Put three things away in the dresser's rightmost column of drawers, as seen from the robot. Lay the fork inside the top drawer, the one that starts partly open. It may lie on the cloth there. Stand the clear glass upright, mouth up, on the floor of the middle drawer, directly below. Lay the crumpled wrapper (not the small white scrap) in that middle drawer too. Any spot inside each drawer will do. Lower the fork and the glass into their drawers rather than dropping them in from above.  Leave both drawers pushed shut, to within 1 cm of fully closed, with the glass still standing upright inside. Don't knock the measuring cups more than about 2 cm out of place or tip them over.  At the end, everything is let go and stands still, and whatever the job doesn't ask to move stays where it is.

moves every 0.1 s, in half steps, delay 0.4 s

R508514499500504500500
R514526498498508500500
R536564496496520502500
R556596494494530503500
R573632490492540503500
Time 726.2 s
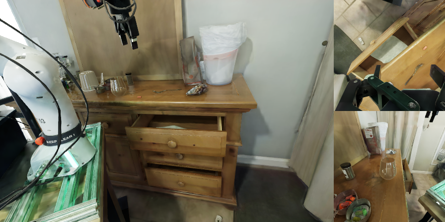C528 R462518415500598518444485581087e357455345

R585654488488546503500
R589664488488550503500
R591666487487550506500
R593666489489550505500
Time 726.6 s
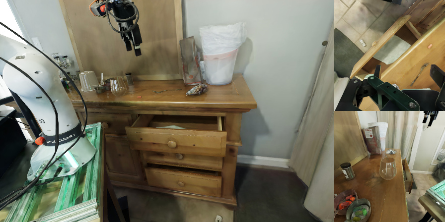C528 R466526415501599517451485586087e360452347

R596666491489552507500
R596668493489552507500
R596670493489552507500
R600672494487550508500
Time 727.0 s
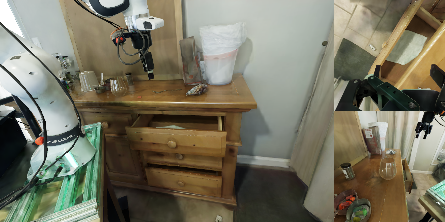C528 R477549413503599512473489596087e374444358

R602672496489548507500
R593678503491542505500
R584686508493536505500
R562686513494526503500
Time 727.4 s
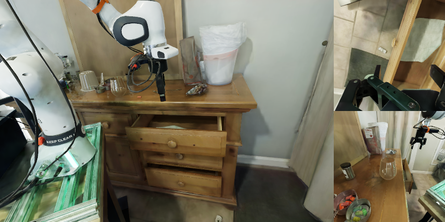C528 R489573410502600506499494600087e399440370

R548682513496516502500
R534658512498510500500
R526632513
R518592498
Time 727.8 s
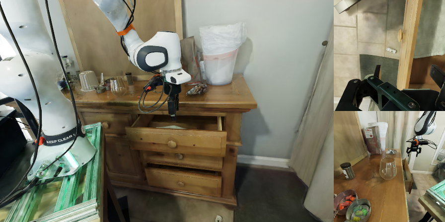C528 R499598409500600501519499598087e430446378

R514560482
R507528457
R501510437
R492498416
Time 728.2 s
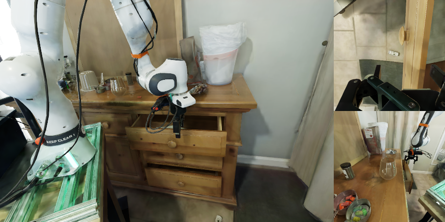C528 R502621410498600500525500597087e450459384

R481496389
R475494372
R472492364
R475488384
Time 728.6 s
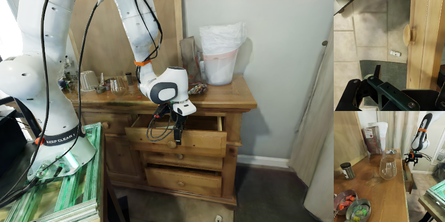C528 R502627407499600500526500597087e455463385

R480486410
R487484443
R492482467
R496482480
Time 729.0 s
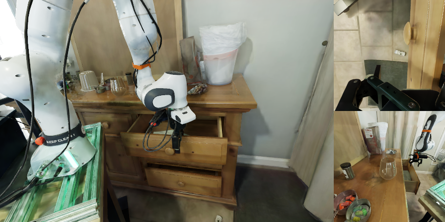C528 R500628393499600500526500597087e456463379

R496482484
R496482484
R496482484
R496484484
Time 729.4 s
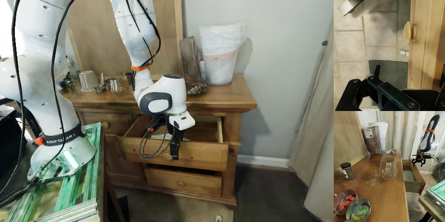C528 R498628386499600500527500596087e456462375

R496486486
R499490490
R499496494
hold
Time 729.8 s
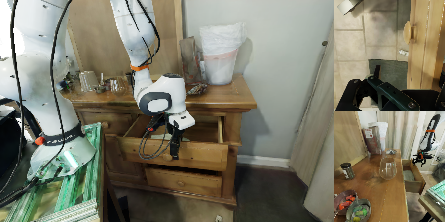C528 R498628386499600500526500597087e456462375

hold
R502504502
R502504502
R502504502
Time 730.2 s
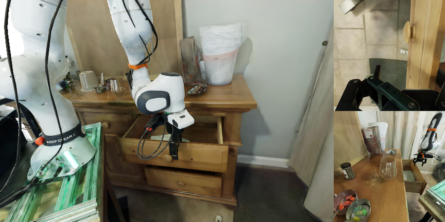C528 R497626384500600500525500597087e454460374

R502504502
R502504502
R502504502
R502504502
R502504502
R502488504
R503474506
R504430516500498502461
R503388526500498502461
R504348550500494502463
R499326564500492500474
R491326582500490500483
R482336591500490500493
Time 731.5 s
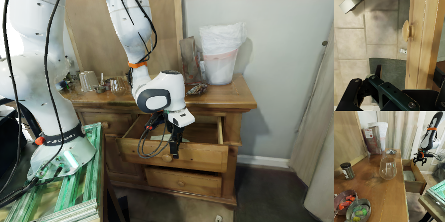C528 R498623385500600500525500597080e451458374

R478346603500488502500
R475354618502486502500
R478368639502484502500
R478380656504484502500
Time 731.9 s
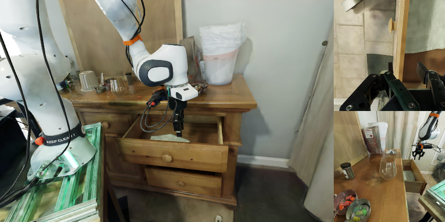C528 R502601393500600499520501598048e434447373

R474402672504484504500
R471422681504486504500
R468448691503488506500
R466468695503490506500
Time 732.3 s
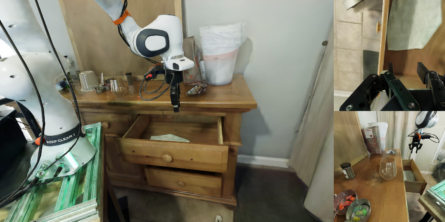C528 R501580408501600498512502599048e417441375

R465490701503490506500
R467506701503490506500
R470516697501490508500
R472520692501492508500
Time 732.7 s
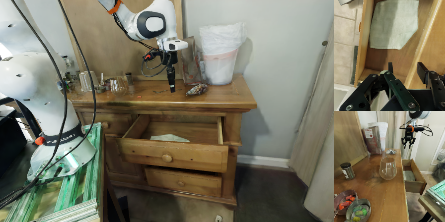C528 R498568432503600499502501600048e412441378

R476520672499494508500
R477518654499494506500
R482516619499496506500
R484512590
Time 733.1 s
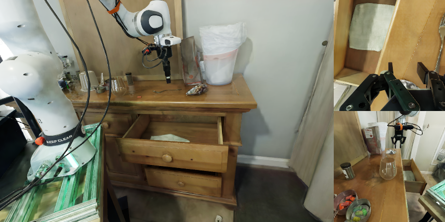C528 R494566458503600500494500600048e419443384

R487510560
R487506542
R485506530
R483504526
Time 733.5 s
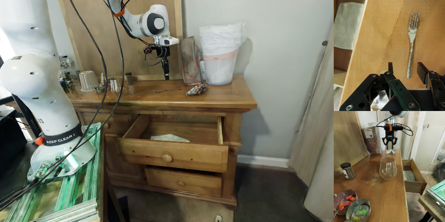C528 R492568477502600500489500599048e428447390

R481504524
R481504524
R482504522
R488504516
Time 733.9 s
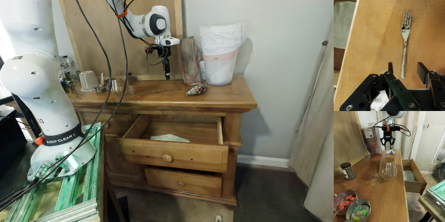C528 R492568480501600500489500599048e431449392

R495502507
hold
hold
hold
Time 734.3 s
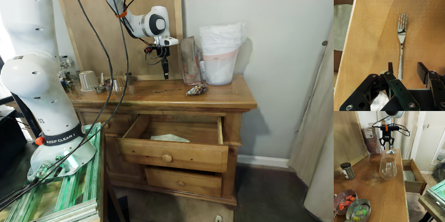C528 R490568483500600500490500599048e431450393

hold
hold
hold
hold
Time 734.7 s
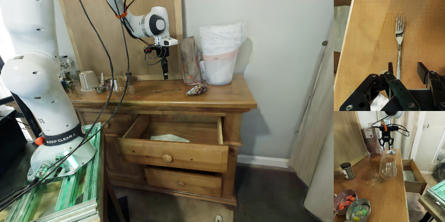C528 R490569483500600500490500600048e432450394

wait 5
R500518498
R500534500
R502574500500498500500
R504606504
R505610509
R504602514
R502572516
R502548516506500497500
R502526516506500495460
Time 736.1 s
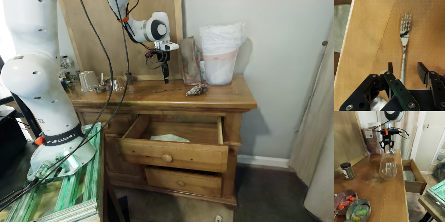C528 R490576481499600498489502599048e435452395

R504514516506500495460
R502508514504500496460
R502508514504500498465
R501508512504502498475
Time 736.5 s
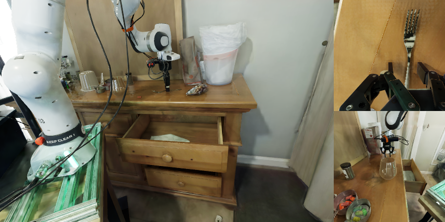C528 R490587481498600498489502599046e440456398

R503508512504502498485
R501508510504502498494
R499508508504500498495
R498508504502500500495
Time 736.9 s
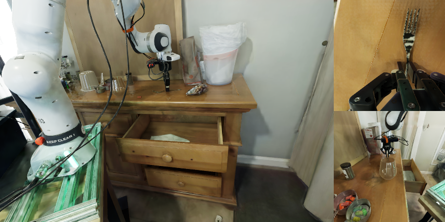C528 R490588482498600498488502599011e440457398

R498508500
R498508498
R498508498
R498508498
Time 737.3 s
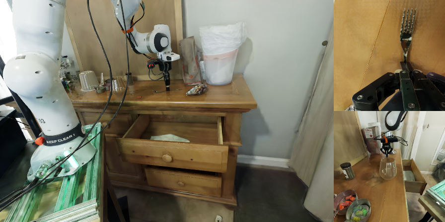C528 R491588483500600500489500599005e440457399

R498496498
R498484498
R498452498
R498420498
R498398498
R493382495
R489396491
R485414490496496504495
R484442488497496506495
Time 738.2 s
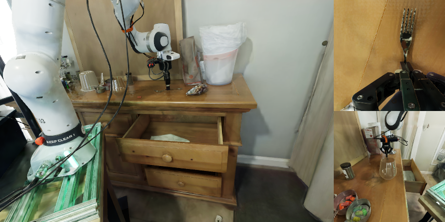C528 R492585484501600501489500599005e439456398

R485460490497496508495
R485470490499496508495
R487472491499496508495
R487472491499496508495
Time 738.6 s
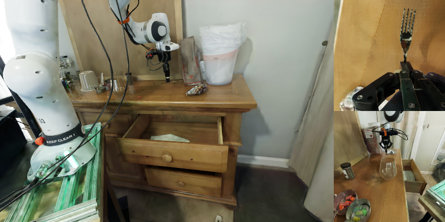C528 R492574485503600501490500600005e434452396

R487472491499496506495
R491474491499496506495
R493478493
R498488496
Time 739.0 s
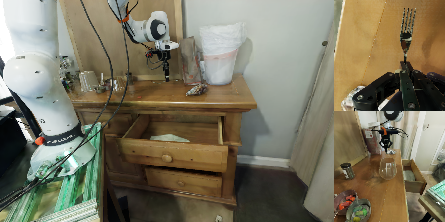C528 R492573484502600501491500600005e434452396

R500496498
hold
R500506502
R500506502
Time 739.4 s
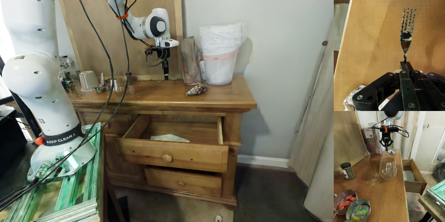C528 R491570483500600500489500599005e432451394

R500506502
R500506502
R500506502
R500506502
R500504502
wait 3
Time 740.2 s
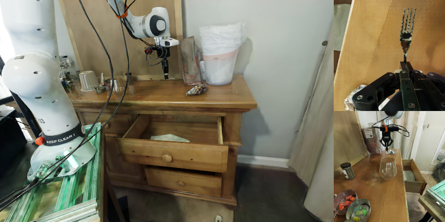C528 R491569483499600500489500599005e432450394

hold
R502500486
R501500470500504498495
R499498424500508498495
R496496382500510498495
R496490339502512496495
R494484311501514494495
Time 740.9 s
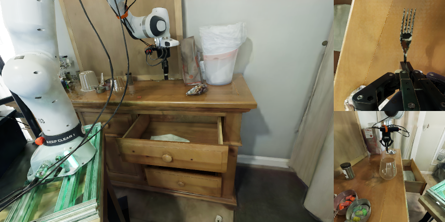C528 R491570483499600500489500599005e432450394

R490480296501516492495
R486480292501516492495
R484484294503516492495
R483492301503516492495
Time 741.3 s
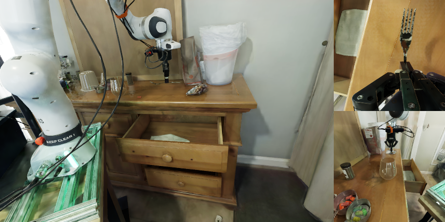C528 R491572469496600499494501600005e428447389

R486512322503516490495
R488530346503516490495
R491558384503516492495
R496580412501516494495
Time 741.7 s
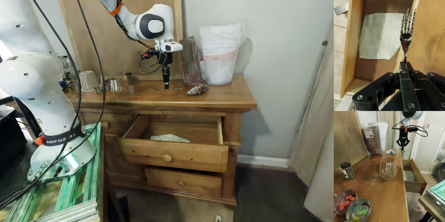C528 R491571440496600499503501600005e415442380

R502602447501514494495
R509618473502514496495
R511616493500512496495
R514608502498510496495
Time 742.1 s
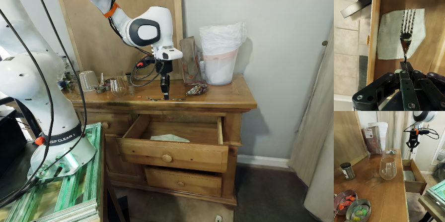C528 R491576418497600499512501599005e409440376

R518622512498510496495
R522636520500510496495
R523662526500510498495
R520684532500508498495
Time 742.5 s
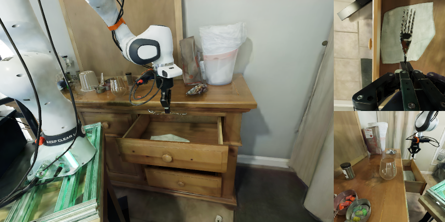C528 R490591413498600500519500598005e420442377

R518696532
R518700532
R517680528
R519656522
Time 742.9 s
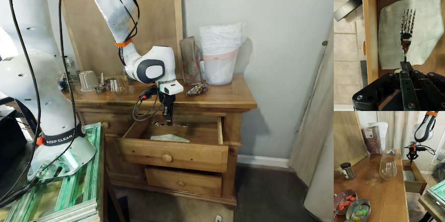C528 R491609415499600500523500597005e438451382

R518614516
R517578510
R517542508
R515518506
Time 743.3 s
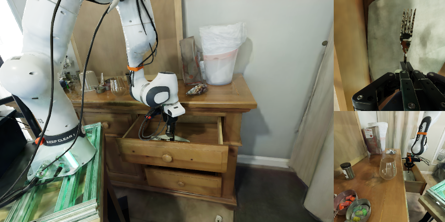C528 R492636418498600500525501597005e457469393

R511504505502500496517
R508500503500500496517
R504500502500500496516
R502500500500498496506
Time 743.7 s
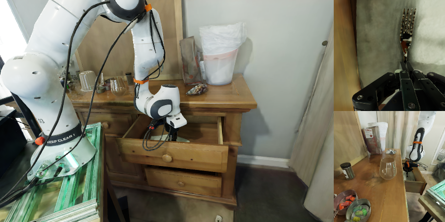C528 R493648419498600500525501597005e464480399

hold
hold
hold
hold
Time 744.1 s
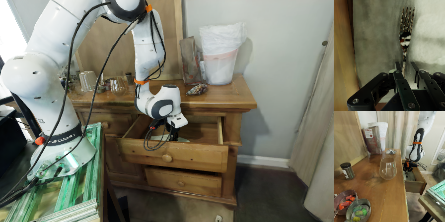C528 R494648420499600500525501597022e464481399

hold
hold
hold
hold
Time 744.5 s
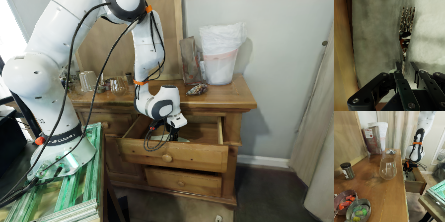C528 R494649420500600500525500597021e464481400

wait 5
R500482500
R500468500
R500424498500494500478
R497384494500488502478
R492348485500478502482
R487324475498468504492
R481330458498460504500
R475344444496458502500
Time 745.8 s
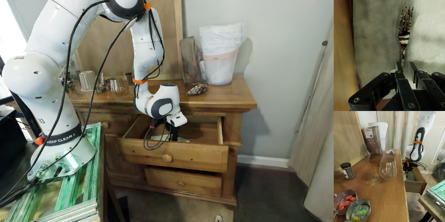C528 R495645420501600500524499597014e462478399

R467378421498456502500
R459408406498454500500
R450440381500450500500
R446462363502448498500
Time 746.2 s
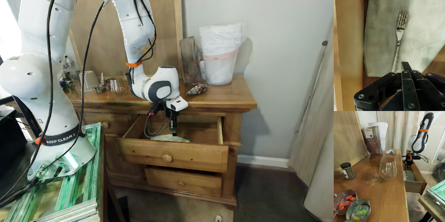C528 R495625420502600502511498599000e452462389

R445478359506446495500
R450486363507446493500
R458502384507450493500
R469516405507450493500
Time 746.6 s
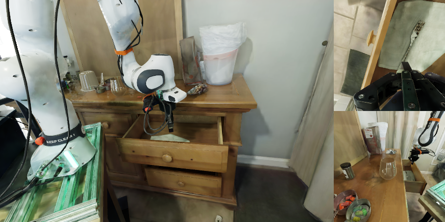C528 R491612406502600502489498599000e441451377

R481544438507450493500
R491572461509450493500
R500604484509452493500
R506630501509452495500
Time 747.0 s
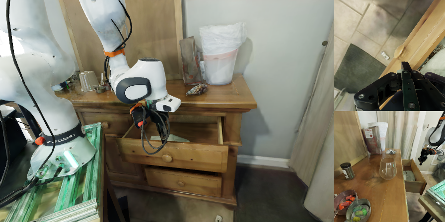C528 R483612386502600506465495593000e438449367

R514630513508456497500
R520622518506462497500
R528594531507472495500
R533568544509480495500
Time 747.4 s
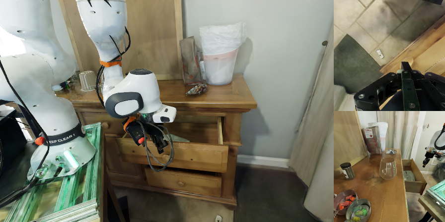C528 R480620380505599511445493583000e446454363

R541542576515486492500
R548524603519490492500
R553514631523494489500
R558508652527496489500
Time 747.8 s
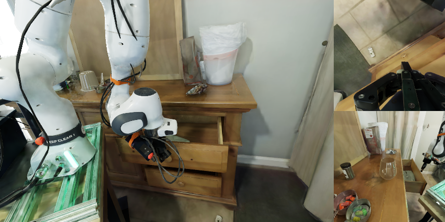C528 R480634384503599516432490573000e462468364

R561508664529498491500
R561506666531500490500
R561506666531502490500
R561506664531504490500
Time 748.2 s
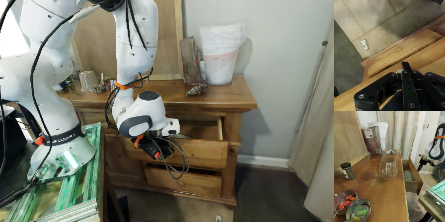C528 R483637395505597523428487569000e467474366

R558506650529504491500
R555506641527504493500
R550506619523504493500
R544506602519504494500
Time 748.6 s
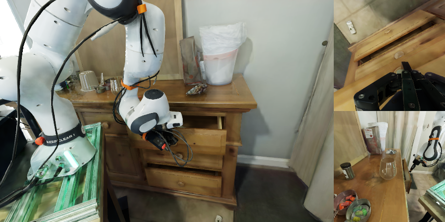C528 R488637416508593535427481565000e470480368

R539506580517504494500
R536506566513504494500
R532506555510504497500
R532504549508504497500
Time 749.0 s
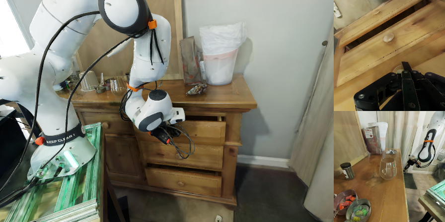C528 R493637433510589545426476563000e474486370

R529504545506504497500
R529502543504504498500
R528502537
R526502531
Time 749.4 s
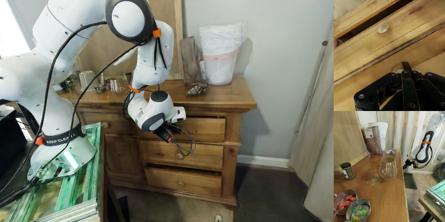C528 R494637440511586550426474562000e475490371

R525502525
R525502521
R523502522
R523502522
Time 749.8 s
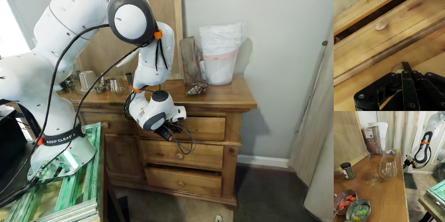C528 R495638443511585551426473561000e476491372

R522502520
R518502514
R513502507
R509500507
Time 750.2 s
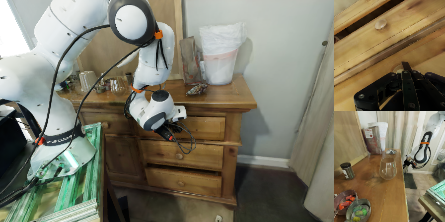C528 R496638444511585551426473562000e476491372

R509500507
R507500509
R507500509
R507500509
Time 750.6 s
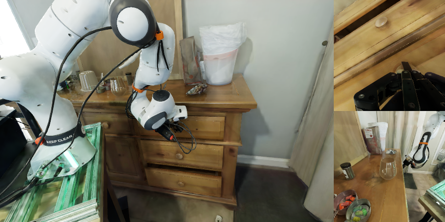C528 R497638445512585551427473563000e476492373

R507498509
R507498509
R507498509
R507498509
R507498509
R504500496
R500500482
R496508468500494496540
R493518455499490494540
R488532445497484492540
R479546440495480491540
R475574438492470487540
R473598445490464483539
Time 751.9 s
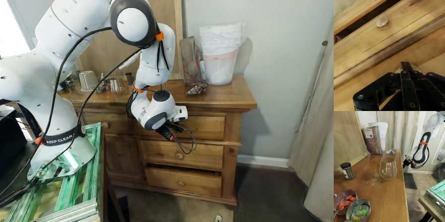C528 R498638444513585551427473563008e476493372

R478626468488456481530
R483646494486452480521
R490660515485448478512
R495670527485446476500
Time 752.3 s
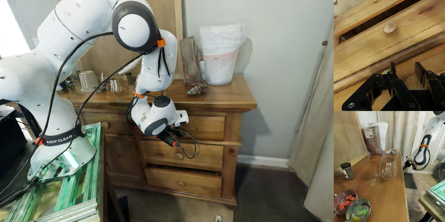C528 R498645439513586549422479558044e478498372

R499658530488456479500
R505644530490464483500
R509620525493476489500
R512602519493484493500
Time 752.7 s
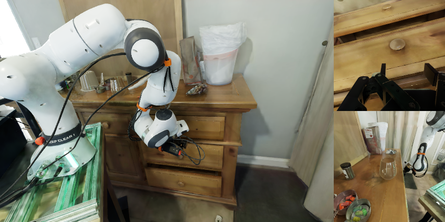C528 R497664439511589545410489542070e480513379

R509580507494490497500
R506562499494492499500
R501542492494492499500
R499526490496494500500
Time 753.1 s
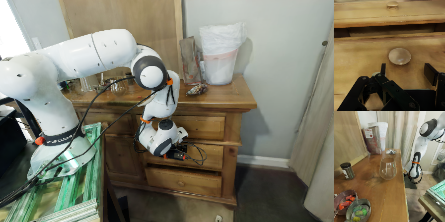C528 R497682448511589544404498529070e478530389

R495516489496494500460
R492510487496494500460
R492508487496494500460
R492506487496494500460
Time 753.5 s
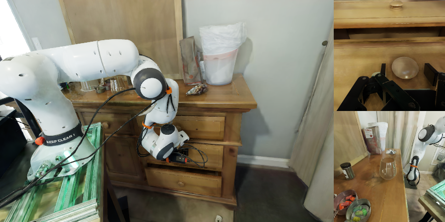C528 R499690450512589544404500528070e476539391

R495504489496494500460
R493506489496494500460
R493506489496494500460
R493506489496494500460
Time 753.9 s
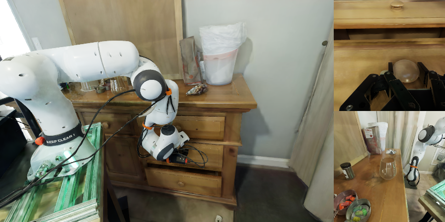C528 R499691450512589543404500527047e476540391

R493504489496494500490
R493504489496494500490
R493504489496496502490
R493504489
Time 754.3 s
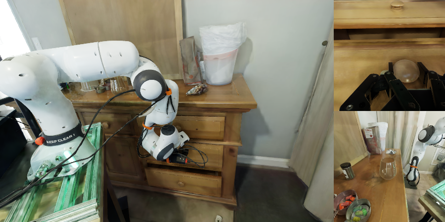C528 R499691450512589543404500527047e476540391

R489504473
R485504457
R475504420
R466504381
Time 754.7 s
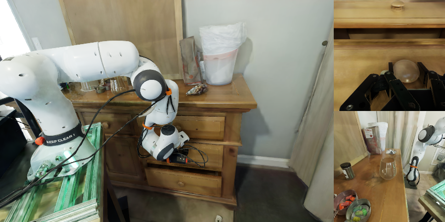C528 R499691450512589543403501526047e476540391

R456504346
R451504322
R448504313
R448504313
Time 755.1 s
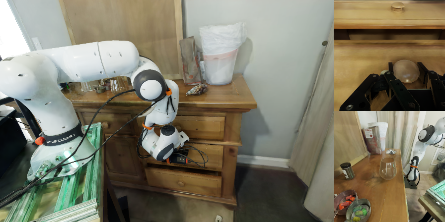C528 R499691448512589543403501525047e476539389

R451504316
R451504322
R454504326
R454502328
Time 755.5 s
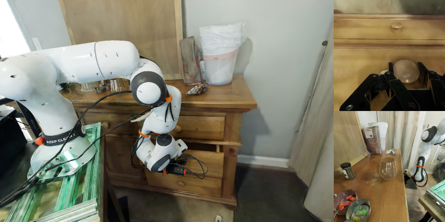C528 R494691429512589544403501525047e478539378

R458502342
R461502356
R471502389
R478502418e484500427
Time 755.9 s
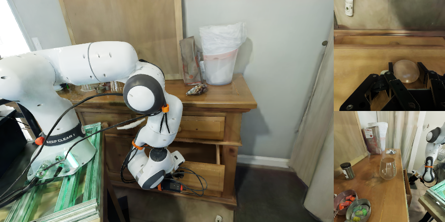C528 R488691407511589544403500524047e479539364

R486502449e488500451
R493502473
R496502484
R497502488
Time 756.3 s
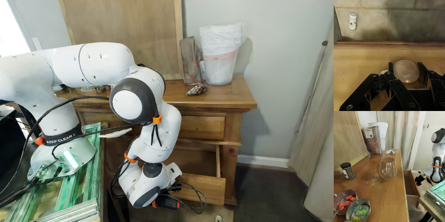C528 R483691388511590543403500524047e478539352

R497502490
R497502490
R497502490
R497502490
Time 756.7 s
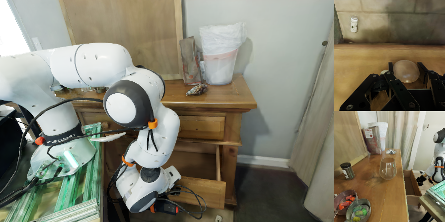C528 R482691385511590542403501524047e477539348

R497502490
R497502490
R497502490
R497502490
R497502490
R497502490500504502519
R497502490500504502519
R497502490500504502519
R499498492502506502512
R502494498504506500500
R500494500504506500500
R500494504
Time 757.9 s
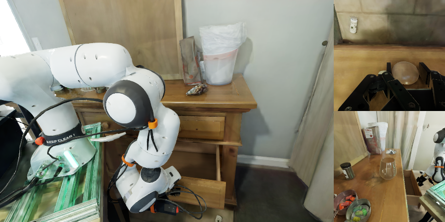C528 R482692384510590541403500522058e477539347

R501494508
R501492510
R501492512
R501494510
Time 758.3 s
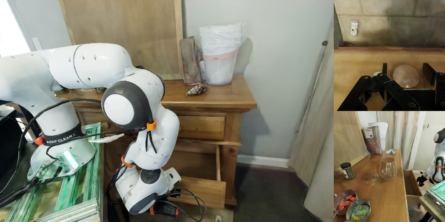C528 R482692382510591541403500524066e476539346

R501496506
R498482502500500502521
R498468498496500502521
R497424494490500503519
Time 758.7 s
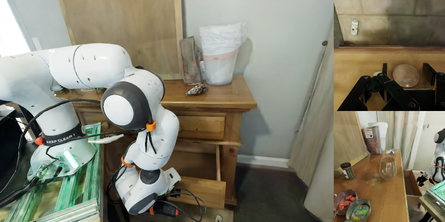C528 R482692383511590542403500525066e476539346

R499382488484498504509
R500342484477498507500e529308577
R500314482469498510500e517270591
R500302500463504510500
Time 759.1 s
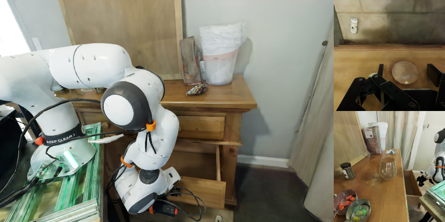C528 R482690384511590543403500525082e477537347

R496300517459506515500
R493306541456512517500
R495310557456516519500
R495308563456516517500
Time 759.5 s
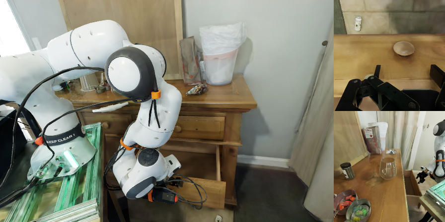C528 R484673385511592538404501526087e479519355

R493306565459516515500
R488304556465512512500
R485302546469508510500
R479312531475504507500
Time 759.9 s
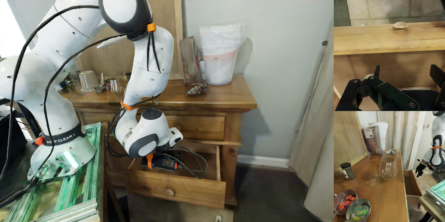C528 R486649393507597522405500531087e473488372

R476322517481500506500
R470338505484496504500
R466352498488490503500
R462352498490484503500
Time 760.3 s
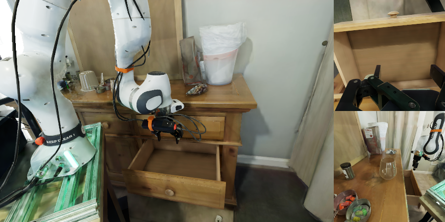C528 R488624407502600508406499534087e452460379

R458348503492480501500
R453332515494478501500
R449320526496476498500
R433320548498472498500
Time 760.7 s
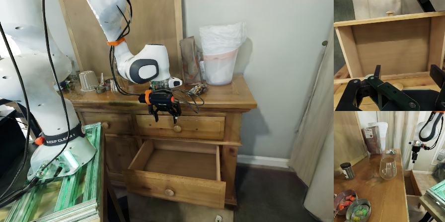C528 R487601412500600503406499533087e428445376

R423322567500470500500
R406342589502470502500
R393362603504470504500
R377396619506470503500
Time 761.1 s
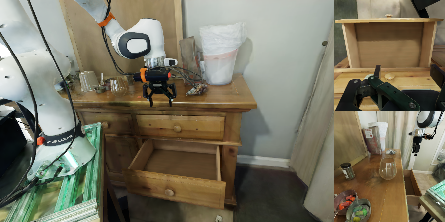C528 R483580415500600499403500524087e402440377

R366424628507470505500
R358454633505472506500
R355474636503476506500
R353488638503478508500
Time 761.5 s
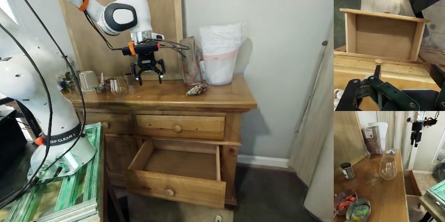C528 R473558427502600497401502511087e379442373

R353494640503478510500
R353498642501478510500
R354500646501478512500
R356502646501480512500
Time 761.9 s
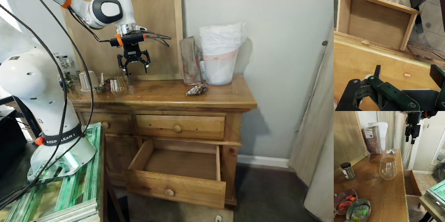C528 R456552446504600499400504496087e373444369

R361504643501480512500
R382504626501482512500
R398502612501484510500
R423502585501488510500
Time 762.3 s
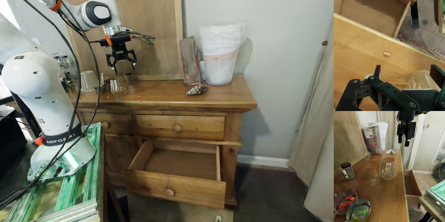C528 R436551465505600499401505485087e375443370

R443502565501490508500
R463500543501494508500
R475498527501496506500
R482498518
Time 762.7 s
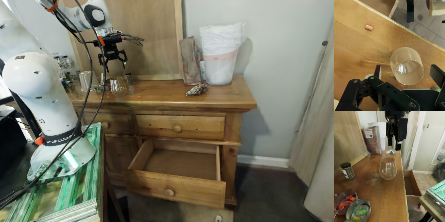C528 R420552482503600500403503476087e382441376

R483496512
R485496510
R485496510
R487496508
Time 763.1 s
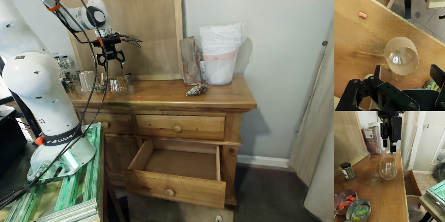C528 R416553487501600500404501474087e388441380

R491498505
R494498501
R498500498
hold
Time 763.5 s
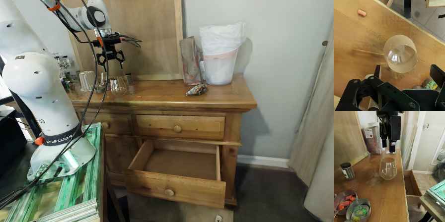C528 R415552488501600500404501473087e388441380

hold
R502514496
R503528494
R503548492
R505566491
R507566493
R506558495
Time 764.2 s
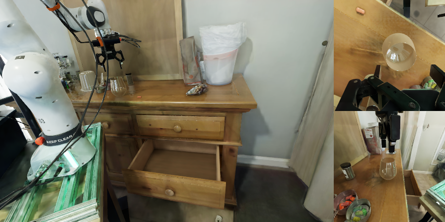C528 R414553488500600500404500473087e389441381

R506548497
R504540500
R504538500
R504538500
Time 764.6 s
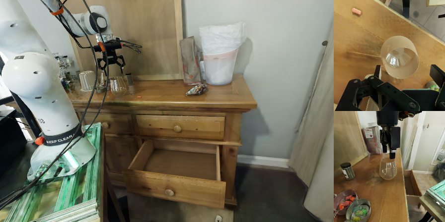C528 R414560487499600499404499473087e393441383

R504538498
R504536498
R504526498
R504518498
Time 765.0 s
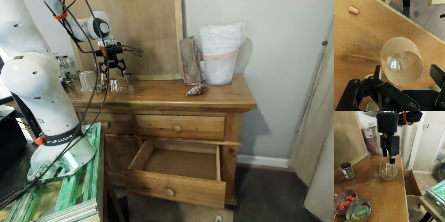C528 R415565488499600499404499473087e398441386

R504512498502500498491
R504508496502500496491
R504506496502500496494
R504506496
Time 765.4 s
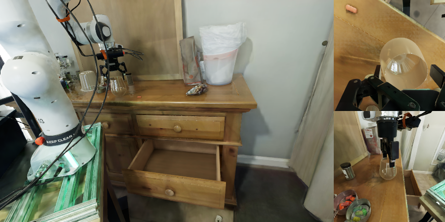C528 R415569488499600499404498473087e401441387

R504506496
R506504495
R504502496
R504500498
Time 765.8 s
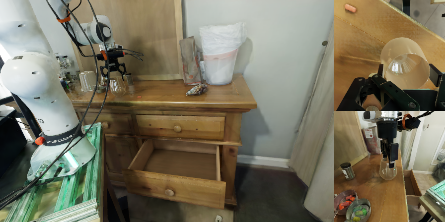C528 R414569488499600500404499473078e402441388

R504500498
R504500498
R504500498500500498460
R502500498500500500460
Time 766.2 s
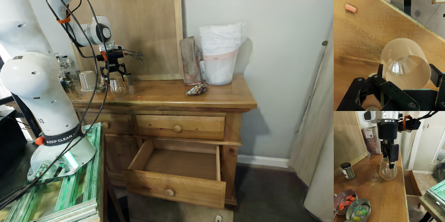C528 R415570488499600500404499473079e402441388

R502500498500500500460
hold
hold
hold
hold
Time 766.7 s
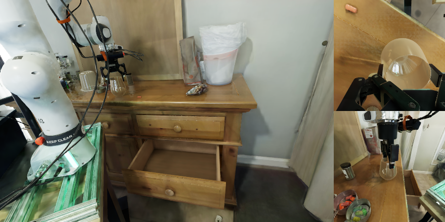C528 R415570488500600500404500473078e401441388

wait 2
R500488498
R500476498
R498446498
R496414502
R496396502
R493386505
R487402506
R482422504
R480448502498496504490
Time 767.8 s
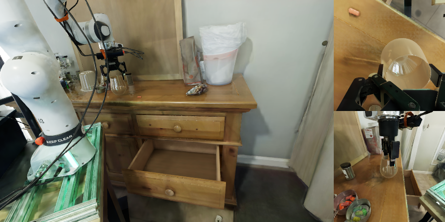C528 R416566487500600500403500475078e397441385

R480464502499496506490
R480474504497496508490
R480478504497496510490
R480478504497496510490
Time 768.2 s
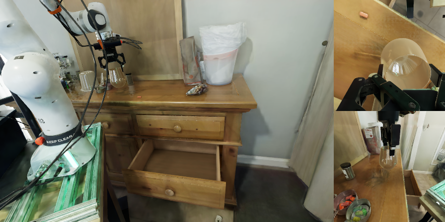C528 R417555487503600501403503475078e389441381

R481478506499496510490
R483480508499496508490
R487486508499496506490
R492494503
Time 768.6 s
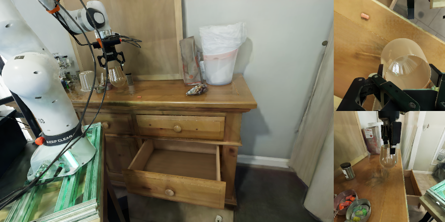C528 R417554486504600500403504475078e387441380

hold
R500504500
R500506500
R500504502
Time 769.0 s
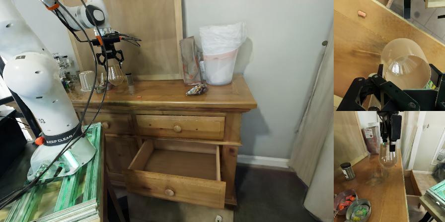C528 R415551487500600500404500473078e387441379

R500504502
hold
hold
hold
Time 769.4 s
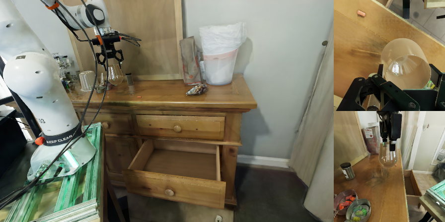C528 R415551487500600500404500473078e388441379

hold
hold
hold
hold
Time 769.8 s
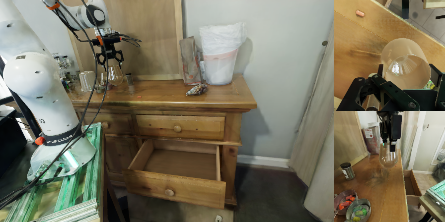C528 R415551487499600499404499473078e388441380

hold
R515500488502502498490
R528500479
R561500449502504498490
R585500420502506498490
R610500389502508496490
R624496371502510496490
R627494363502510496490
R625494359502510496490
R623494359502510496490
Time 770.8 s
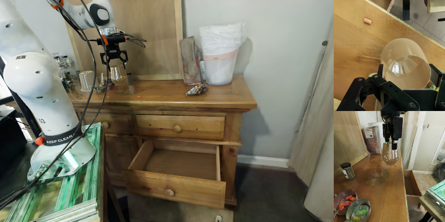C528 R424551482498600499403498475078e388441378

R625496359500510496490
R627496361500510496490
R629498360498508496490
R631500360497508494490
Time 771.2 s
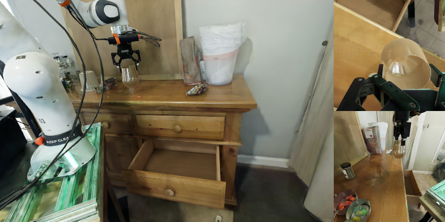C528 R445551464498600500402498480078e384441372

R631500362497508494490
R631500366498508496490
R634502370498506496490
R639512377498506496490
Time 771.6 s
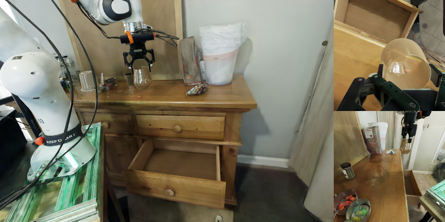C528 R465550445498600501401498486078e383441370

R644522385498506496490
R637546400498508498490
R629568415496508498490
R615600436496508498490
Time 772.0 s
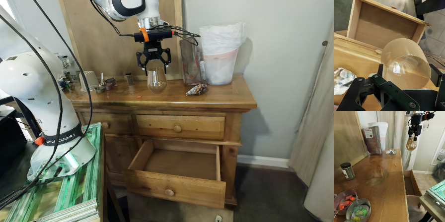C528 R484549425499600501400499492078e388440370

R603626454496506500490
R586654476498506500490
R573672490498506500490
R564684499498508500490
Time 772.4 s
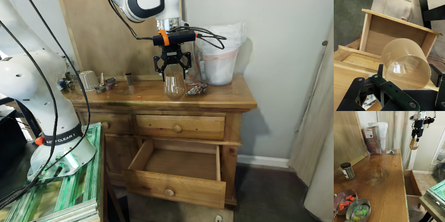C528 R503554408500600501400500498078e401439371

R557690505498510498490
R553692510498510498490
R550692512500510498490
R540694516500508498490
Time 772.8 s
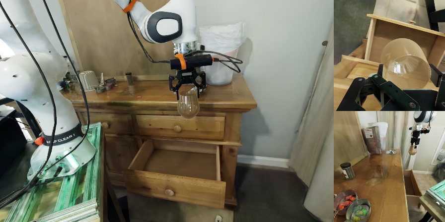C528 R515575403499600501400499501078e422443374

R534694516500508498490
R524696519
R519696522
R515698522
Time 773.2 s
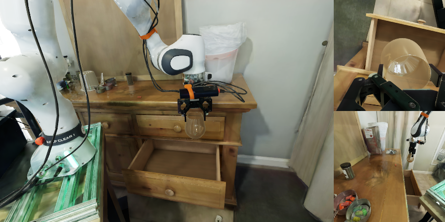C528 R520603403499600500400499505078e445454378

R513698523
R513698523
R514698520
R514690520
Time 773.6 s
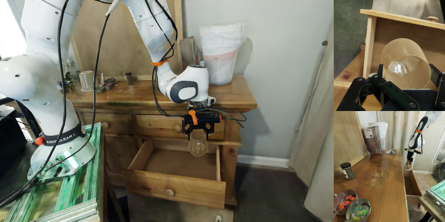C528 R523630404498600500400498507078e463471382

R514682520
R514654518
R512628519
R512594517
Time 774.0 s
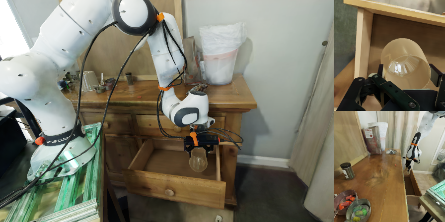C528 R523658406497600500400497507078e474494387

R512568515
R510546513
R505532511
R501520510
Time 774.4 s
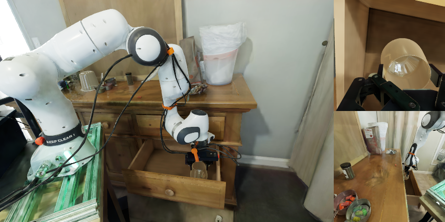C528 R523680407497600500400497507078e478514389

R497512508
R495508509
R493506507
R493504507
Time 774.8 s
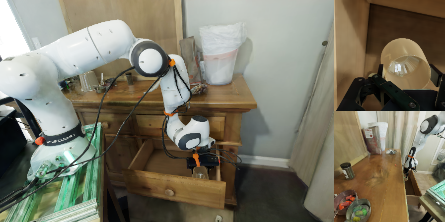C528 R525686407498600500400498507078e479522389

R491504507
R493504507
R493502505
R494502501
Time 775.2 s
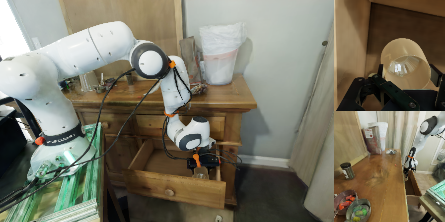C528 R526687407499600500400499507078e478523389

R494502499
R494502499
R494502499
R494502499
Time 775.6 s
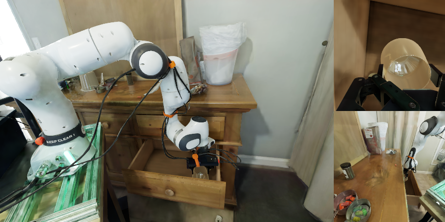C528 R525687408500600500400500508078e478523390

R494502499
R494502499
R494502499
R496502498
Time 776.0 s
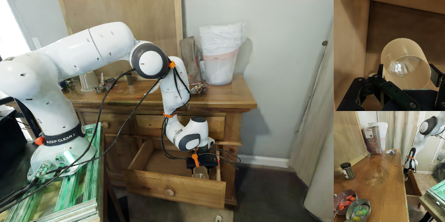C528 R525688408500600500400500508078e478523390

R496502498
R496502498500500502514
R496502498500500502509
R496502498500500502509
hold
R506496501
R510492503
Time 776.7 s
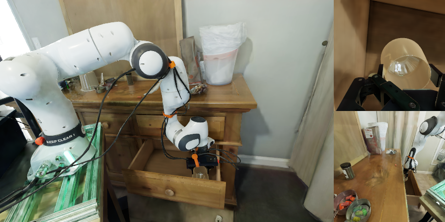C528 R525688408500600500400500508081e478524390

R510492503
R510492503
R510492503
R506494501
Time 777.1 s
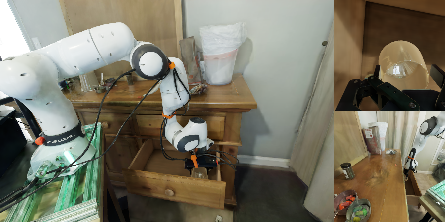C528 R523689408499600500400499508087e478524390

R502494502
R498480502
R496466500
R494430499
R489396495
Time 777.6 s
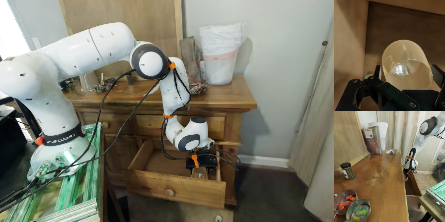C528 R525688408500600500400500508087e478524390

R487354491
R481324488
R474304483
R467296480496500504500
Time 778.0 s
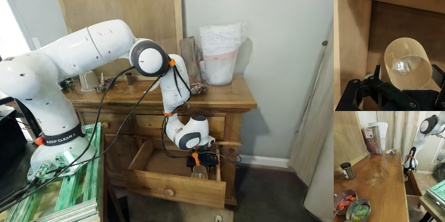C528 R526684409501600501400501508087e478519389

R463294478497500506500
R459296481497500506500
R462298482499504506500
R464300484499506508500
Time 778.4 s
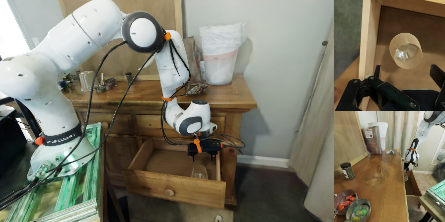C528 R529662409502600501400502508087e476500387

R468304488501512512500
R471306493504516514500
R476320501506520515500
R477334507508520517500
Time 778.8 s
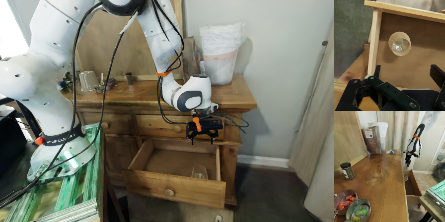C528 R528633407501600501400501508087e466476382

R482336522510522519500
R488336536510526521500
R503342562512528521500
R516352585515532522500
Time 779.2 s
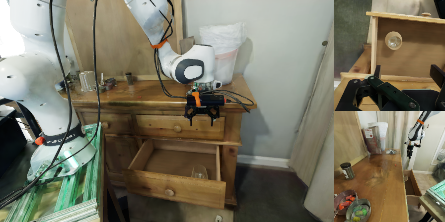C528 R527606406495600501402495517087e452459376

R527380616515534522500
R536404637515536524500
R547440664515536524500
R556468685515536526500
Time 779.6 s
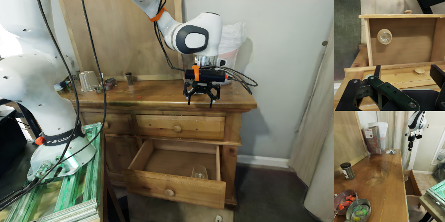C528 R526582409486599504405485528087e441451374

R563496694515534526500
R565514696515532526500e617608569
R561522676513526523500e605610568
R556524655510524521500
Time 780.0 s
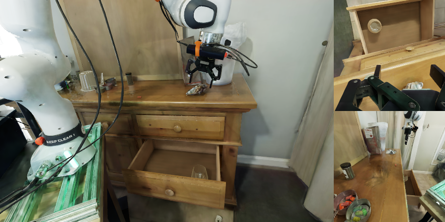C528 R530565425479597511412476542087e442452377

R544520618510518517500
R536514588508514513500
R525508558507510511500
R515504541505508507500
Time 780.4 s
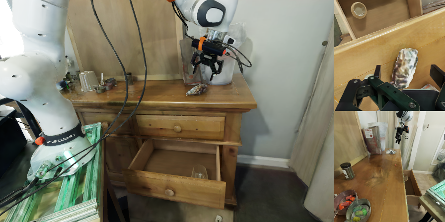C528 R536564449472594519421466552087e454461383

R508504533505506507500
R501504530505504506500
R499506530505504506500
R497506529505504506500
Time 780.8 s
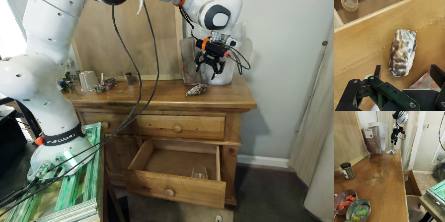C528 R541566458469593522426462555087e461470387

R499508524502502504500
R500506516
R503504508
hold
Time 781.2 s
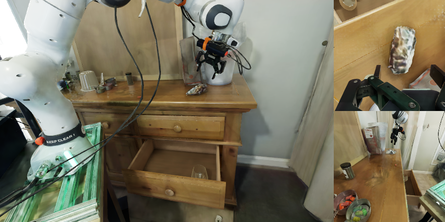C528 R542565460469592523427461556087e462471388

R502498496
R500496496
R498498496
R498498498
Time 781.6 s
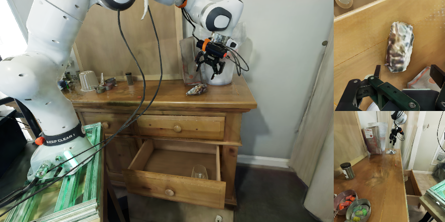C528 R541567463468591524428460556087e462473390

R498498498
R498498498
R498498498
R498498498
R498498498
R492510499502502500500
R486522500502504500500
R475552507502508500500
R467578512502510498500
R466588518500508498500
R464588522500506496500
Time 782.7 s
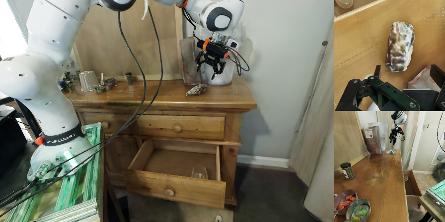C528 R542567462467591524428459556087e463473390

R474568523502504496500
R484552522502504496500
R492536517502504496500
R498528516501504494500
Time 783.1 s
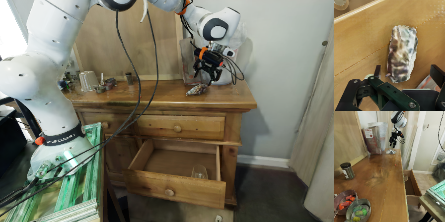C528 R537576463466591525430458558087e463473390

R502520514501504494500
R502516514502502496500
R503512512502502496460
R503510512502502496460
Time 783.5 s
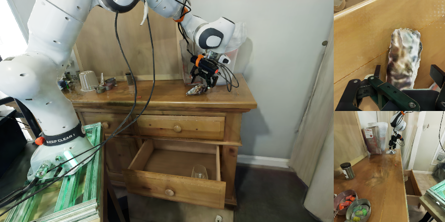C528 R534584465466591525431458558087e463474391

R503510512502502496460
R503510512502502496460
R503510510502502496460
R503508508502502498460
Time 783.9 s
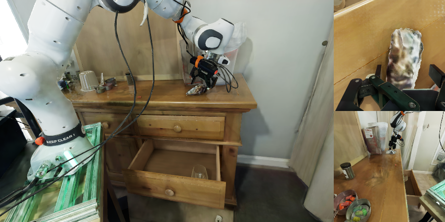C528 R533584465466591525431458559079e463474391

R502508504500502498460
R500508500500502498460
R500506500500500498460
R500506500
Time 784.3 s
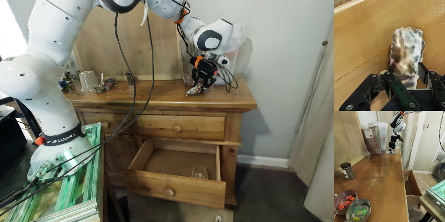C528 R534585466468591526430459559048e463474391

R500506498
R500504498
hold
R500490498
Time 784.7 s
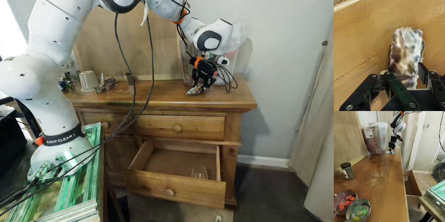C528 R534585467468591526431459559048e463474391

R500478498
R500446498
R500414498
R500394496
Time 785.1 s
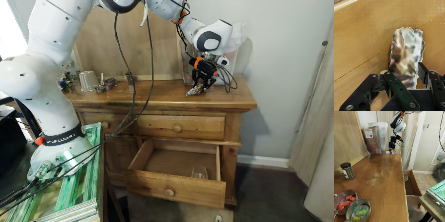C528 R534586467469591526430459559048e463474391

R495382494
R491396491
R489416491499500506490
R487442489499500508490
R487460491499498508490
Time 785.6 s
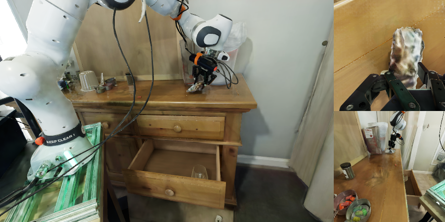C528 R535579468471592527430461559047e461472391

R487470491499498508490
R489470491499498508490
R489470491499498508490
R489470491499498508490
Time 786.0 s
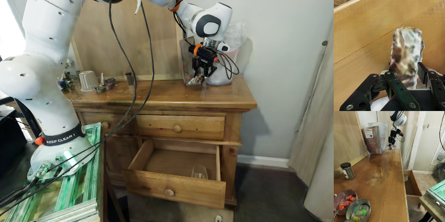C528 R536571468472592527429462559046e458468390

R491472491499498508490
R493478493
R495488494
R496498498
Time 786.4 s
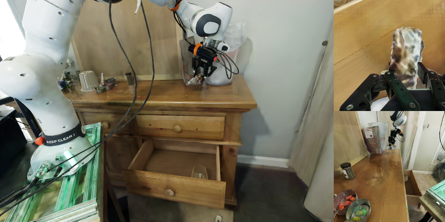C528 R535570468471592526429461559046e458468390

R496504500
R498504502
R500504502
R500504500
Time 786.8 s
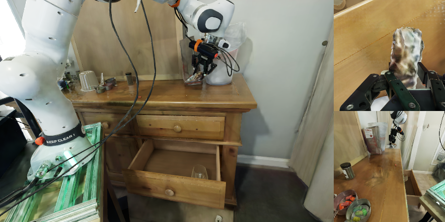C528 R534566466469591526430459559046e458468390

R500506500
R500506500
R500506500
R500504500
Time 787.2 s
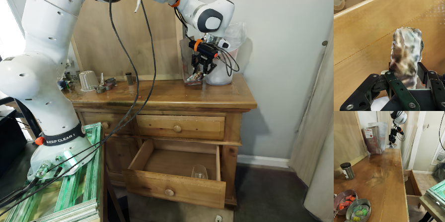C528 R534566467468591526430459559046e458468390

R502504500
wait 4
R493500491500504498490
R483500478498508496490
R459498444493520495490
R436492415489530493490
R408486380485540492490
R388482354481546490490
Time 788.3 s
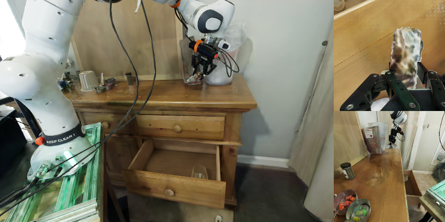C528 R534567466468591526431459559046e458467389

R374480335479550488490
R367482328478552486490
R366486330478554486490
R366492334478554484490
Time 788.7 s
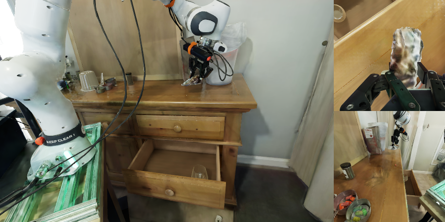C528 R527569457471592526440462570045e450460385

R378510353478554484490
R390526370478554484490
R410554398480554484490
R426574418478554484490
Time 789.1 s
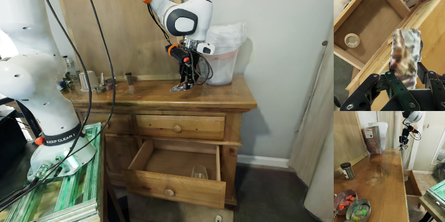C528 R511568434479595521459472587045e431446379

R447598444478550486490
R464612464478546486490
R480612484481538488490
R494612499485532490490
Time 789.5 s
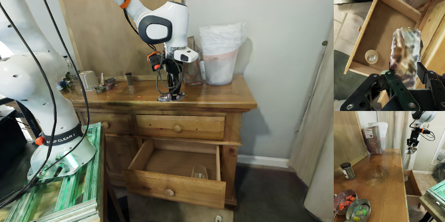C528 R496574417488598515484483597045e414441375

R503622510487530491490
R508632515489528493490
R508656517491524495490
R510674519496518496490
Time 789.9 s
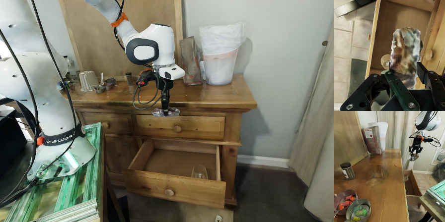C528 R489590411495600507507494600045e418442376

R514688518498510498490
R518698516
R519702512
R521704512
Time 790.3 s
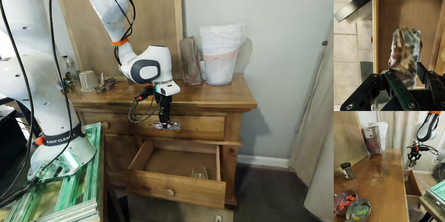C528 R487608412499600501522499598045e435449380

R524704515502496496490
R527704521505496493490
R530702531513496490490
R532700537519496490490
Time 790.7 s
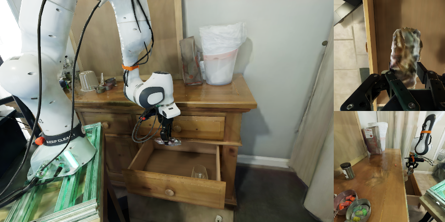C528 R486634413498600501527500596045e456467392

R533696544525496489490
R532690553529496489490
R532666547529494489490
R529646541525494489490
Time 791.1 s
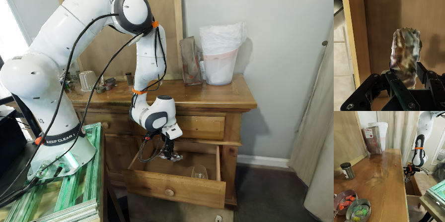C528 R487661416499600504527496596044e469493399

R526608529517492490490
R523578522511492491490
R520544516507492491490
R516522514505490493490
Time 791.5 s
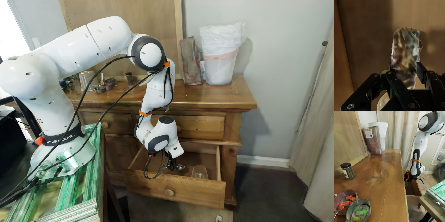C528 R489686422502599515528485595043e476520397

R513508511504490496540
R509504507504490496540
R506502503504490496540
R502502502502490496536
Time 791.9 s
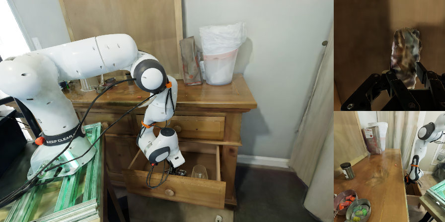C528 R490698424504598520529480594043e476534393

R502502500502492498526
R502502500502494498517
R502502500502496498508
hold
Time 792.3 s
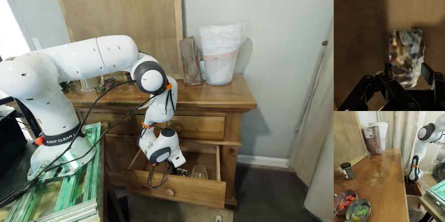C528 R491698425505598521527479594065e476535392

hold
hold
hold
hold
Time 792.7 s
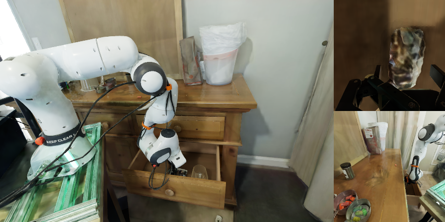C528 R492699425505597522524478594087e476536392

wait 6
R498484498
R498468496
R497430490498498500500
R492394485496496500500
R489364471494480499500
R485348457492466497500
R479350444487452495500
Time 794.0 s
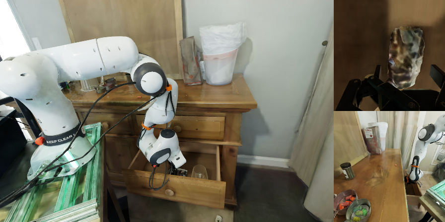C528 R492698425506597523524476594087e477535391

R477358438487446493500
R479370422485436492500
R484378411483430490500
R496398392482424488500
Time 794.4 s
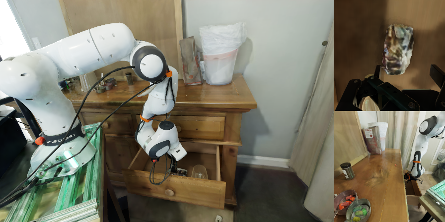C528 R493684424507597523513476596087e478522391

R504414379482422488500
R516440363482420488500
R525460354484420488500
R531476353484424488500
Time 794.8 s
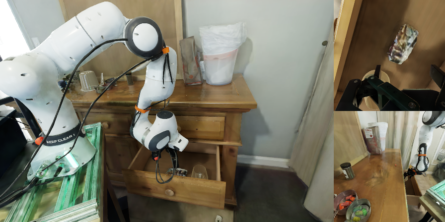C528 R492668415505598521480481596087e477506389

R534486359486426487500
R535504387486432487500
R535520415488434487500
R528548450490438487500
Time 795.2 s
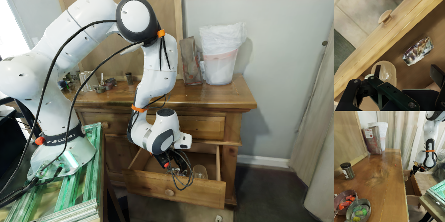C528 R495661396506599516442490581087e477498383

R521570475493440489500
R516584496493446489500
R515588508493452491500
R521570524495464491500
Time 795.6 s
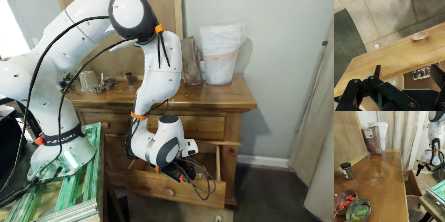C528 R499660379507599512418499557087e478499377

R528552535499476490500
R537530560503486490500
R544514582505494491500
R551504607509498491500
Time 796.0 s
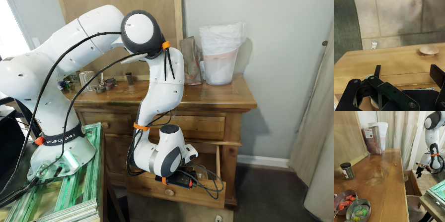C528 R499671378507599511406503533087e479510382

R553500631511502493500
R556500640511502493500
R557500644509502493500
R555498643509504495500
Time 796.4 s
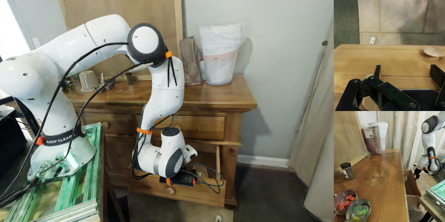C528 R501676385508599513403505525087e479516387

R552496639511504495500
R552496635513504494500
R552498633517504494500
R551500631519506494500
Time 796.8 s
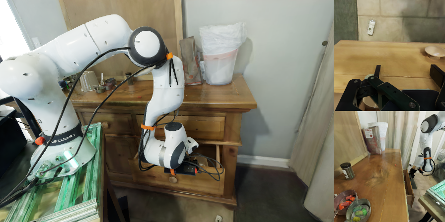C528 R506676403510598520403505523087e479517389

R549502631523506493500e499540506
R546504616521506494500
R542504600519506494500
R538504582519504494500
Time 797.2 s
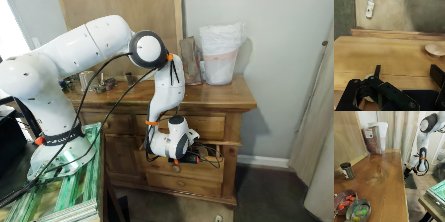C528 R511675421512596527403506523087e478518391

R532502569521504494500
R529500557519504494500
R526500547518504496500
R523500542512504497500
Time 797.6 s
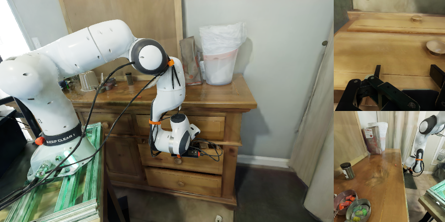C528 R515675436514593535403506524087e478522392

R523498540510504497500
R521496540508504497500e501514494
R521496540506504499500e501512494
R518496534506504499500
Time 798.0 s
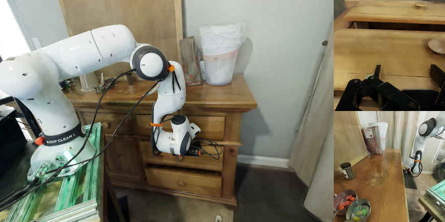C528 R517676443516590541403506525087e478526392

R517498524
R516498518
R514498515
R514498513
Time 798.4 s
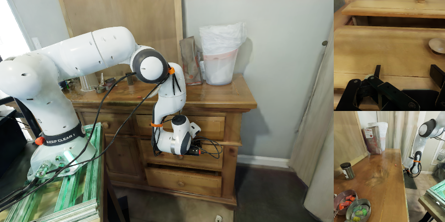C528 R518676446517589543403506525087e478528391

R514498513
R514498513
R514498513
R512496513
R510496515
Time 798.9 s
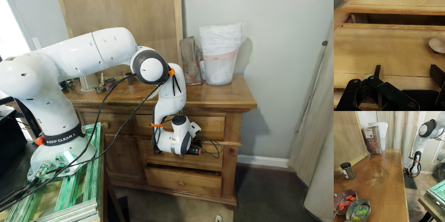C528 R518676447517588544403506525087e478528391

R510496515
R510496515
R510496515
R508496515
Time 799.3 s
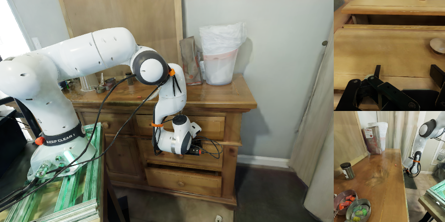C528 R519676447517589543404506526087e478528390

R504492504500500500500
R501486490498500502500
R493474459495500507500
R483462425489498509500
R476456400485498514500
R467452387484500516500
R463456404486500516500
R461462424487500514500
R460474450489500511500
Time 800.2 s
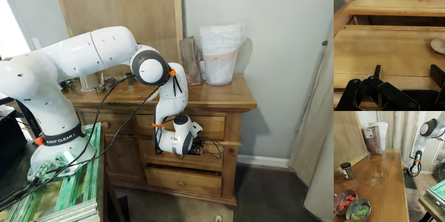C528 R519674444516589543403505525087e479526386

R462482470491500509500
R465488480491500507500
R470490481493498507500
R473490479493500505500
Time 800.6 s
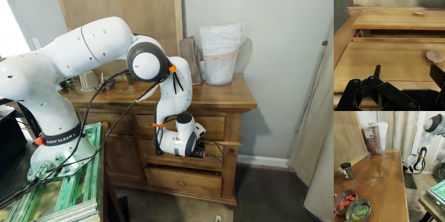C528 R519670433512591540403502525087e481520376

R477490478493500505500e499472506
R481490478493500505500
R488492481494500503500
R493494489
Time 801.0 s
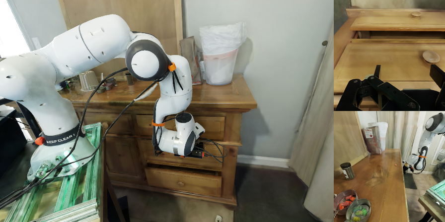C528 R517669432511591539403501525087e481518375

R497498494
hold
R501504506
R501504506
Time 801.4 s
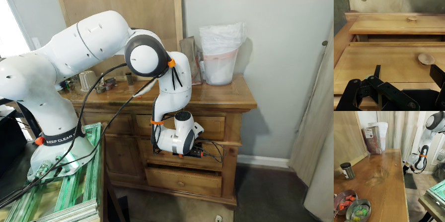C528 R515668430509593537403500525087e481516375

R502504504
R504504504
R504502504
R504502504
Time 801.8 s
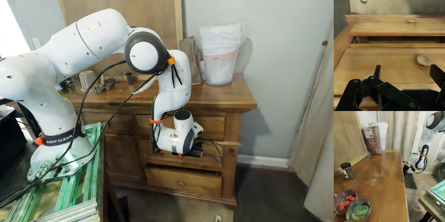C528 R514668429509593536403499525087e481514375

R504502504
R504502504
R504502504
R502504504
R500504502
R498504502
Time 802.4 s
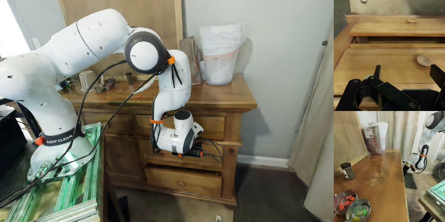C528 R514668429509593536403500525087e481514376

R498504502
hold
hold
hold
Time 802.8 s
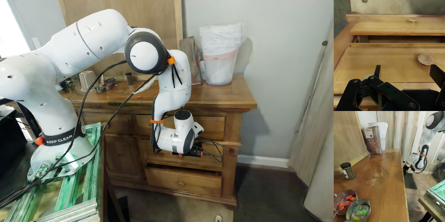C528 R515668429509593536403500525087e481515376

hold
hold
hold
hold
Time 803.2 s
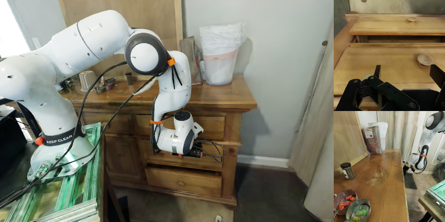C528 R514668430509593537403500525087e481515376

hold
hold
hold
hold
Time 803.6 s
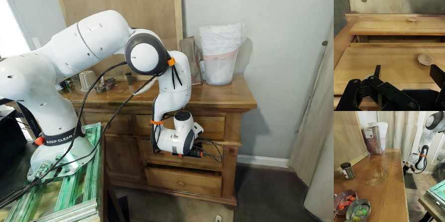C528 R515668430509593537403500525087e481515376

hold
hold
hold
hold
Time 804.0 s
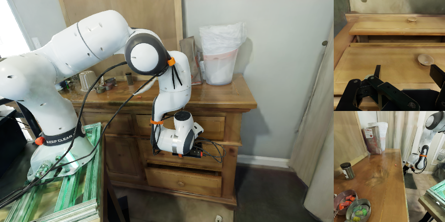C528 R515668430509593537403500525087e481515376

done
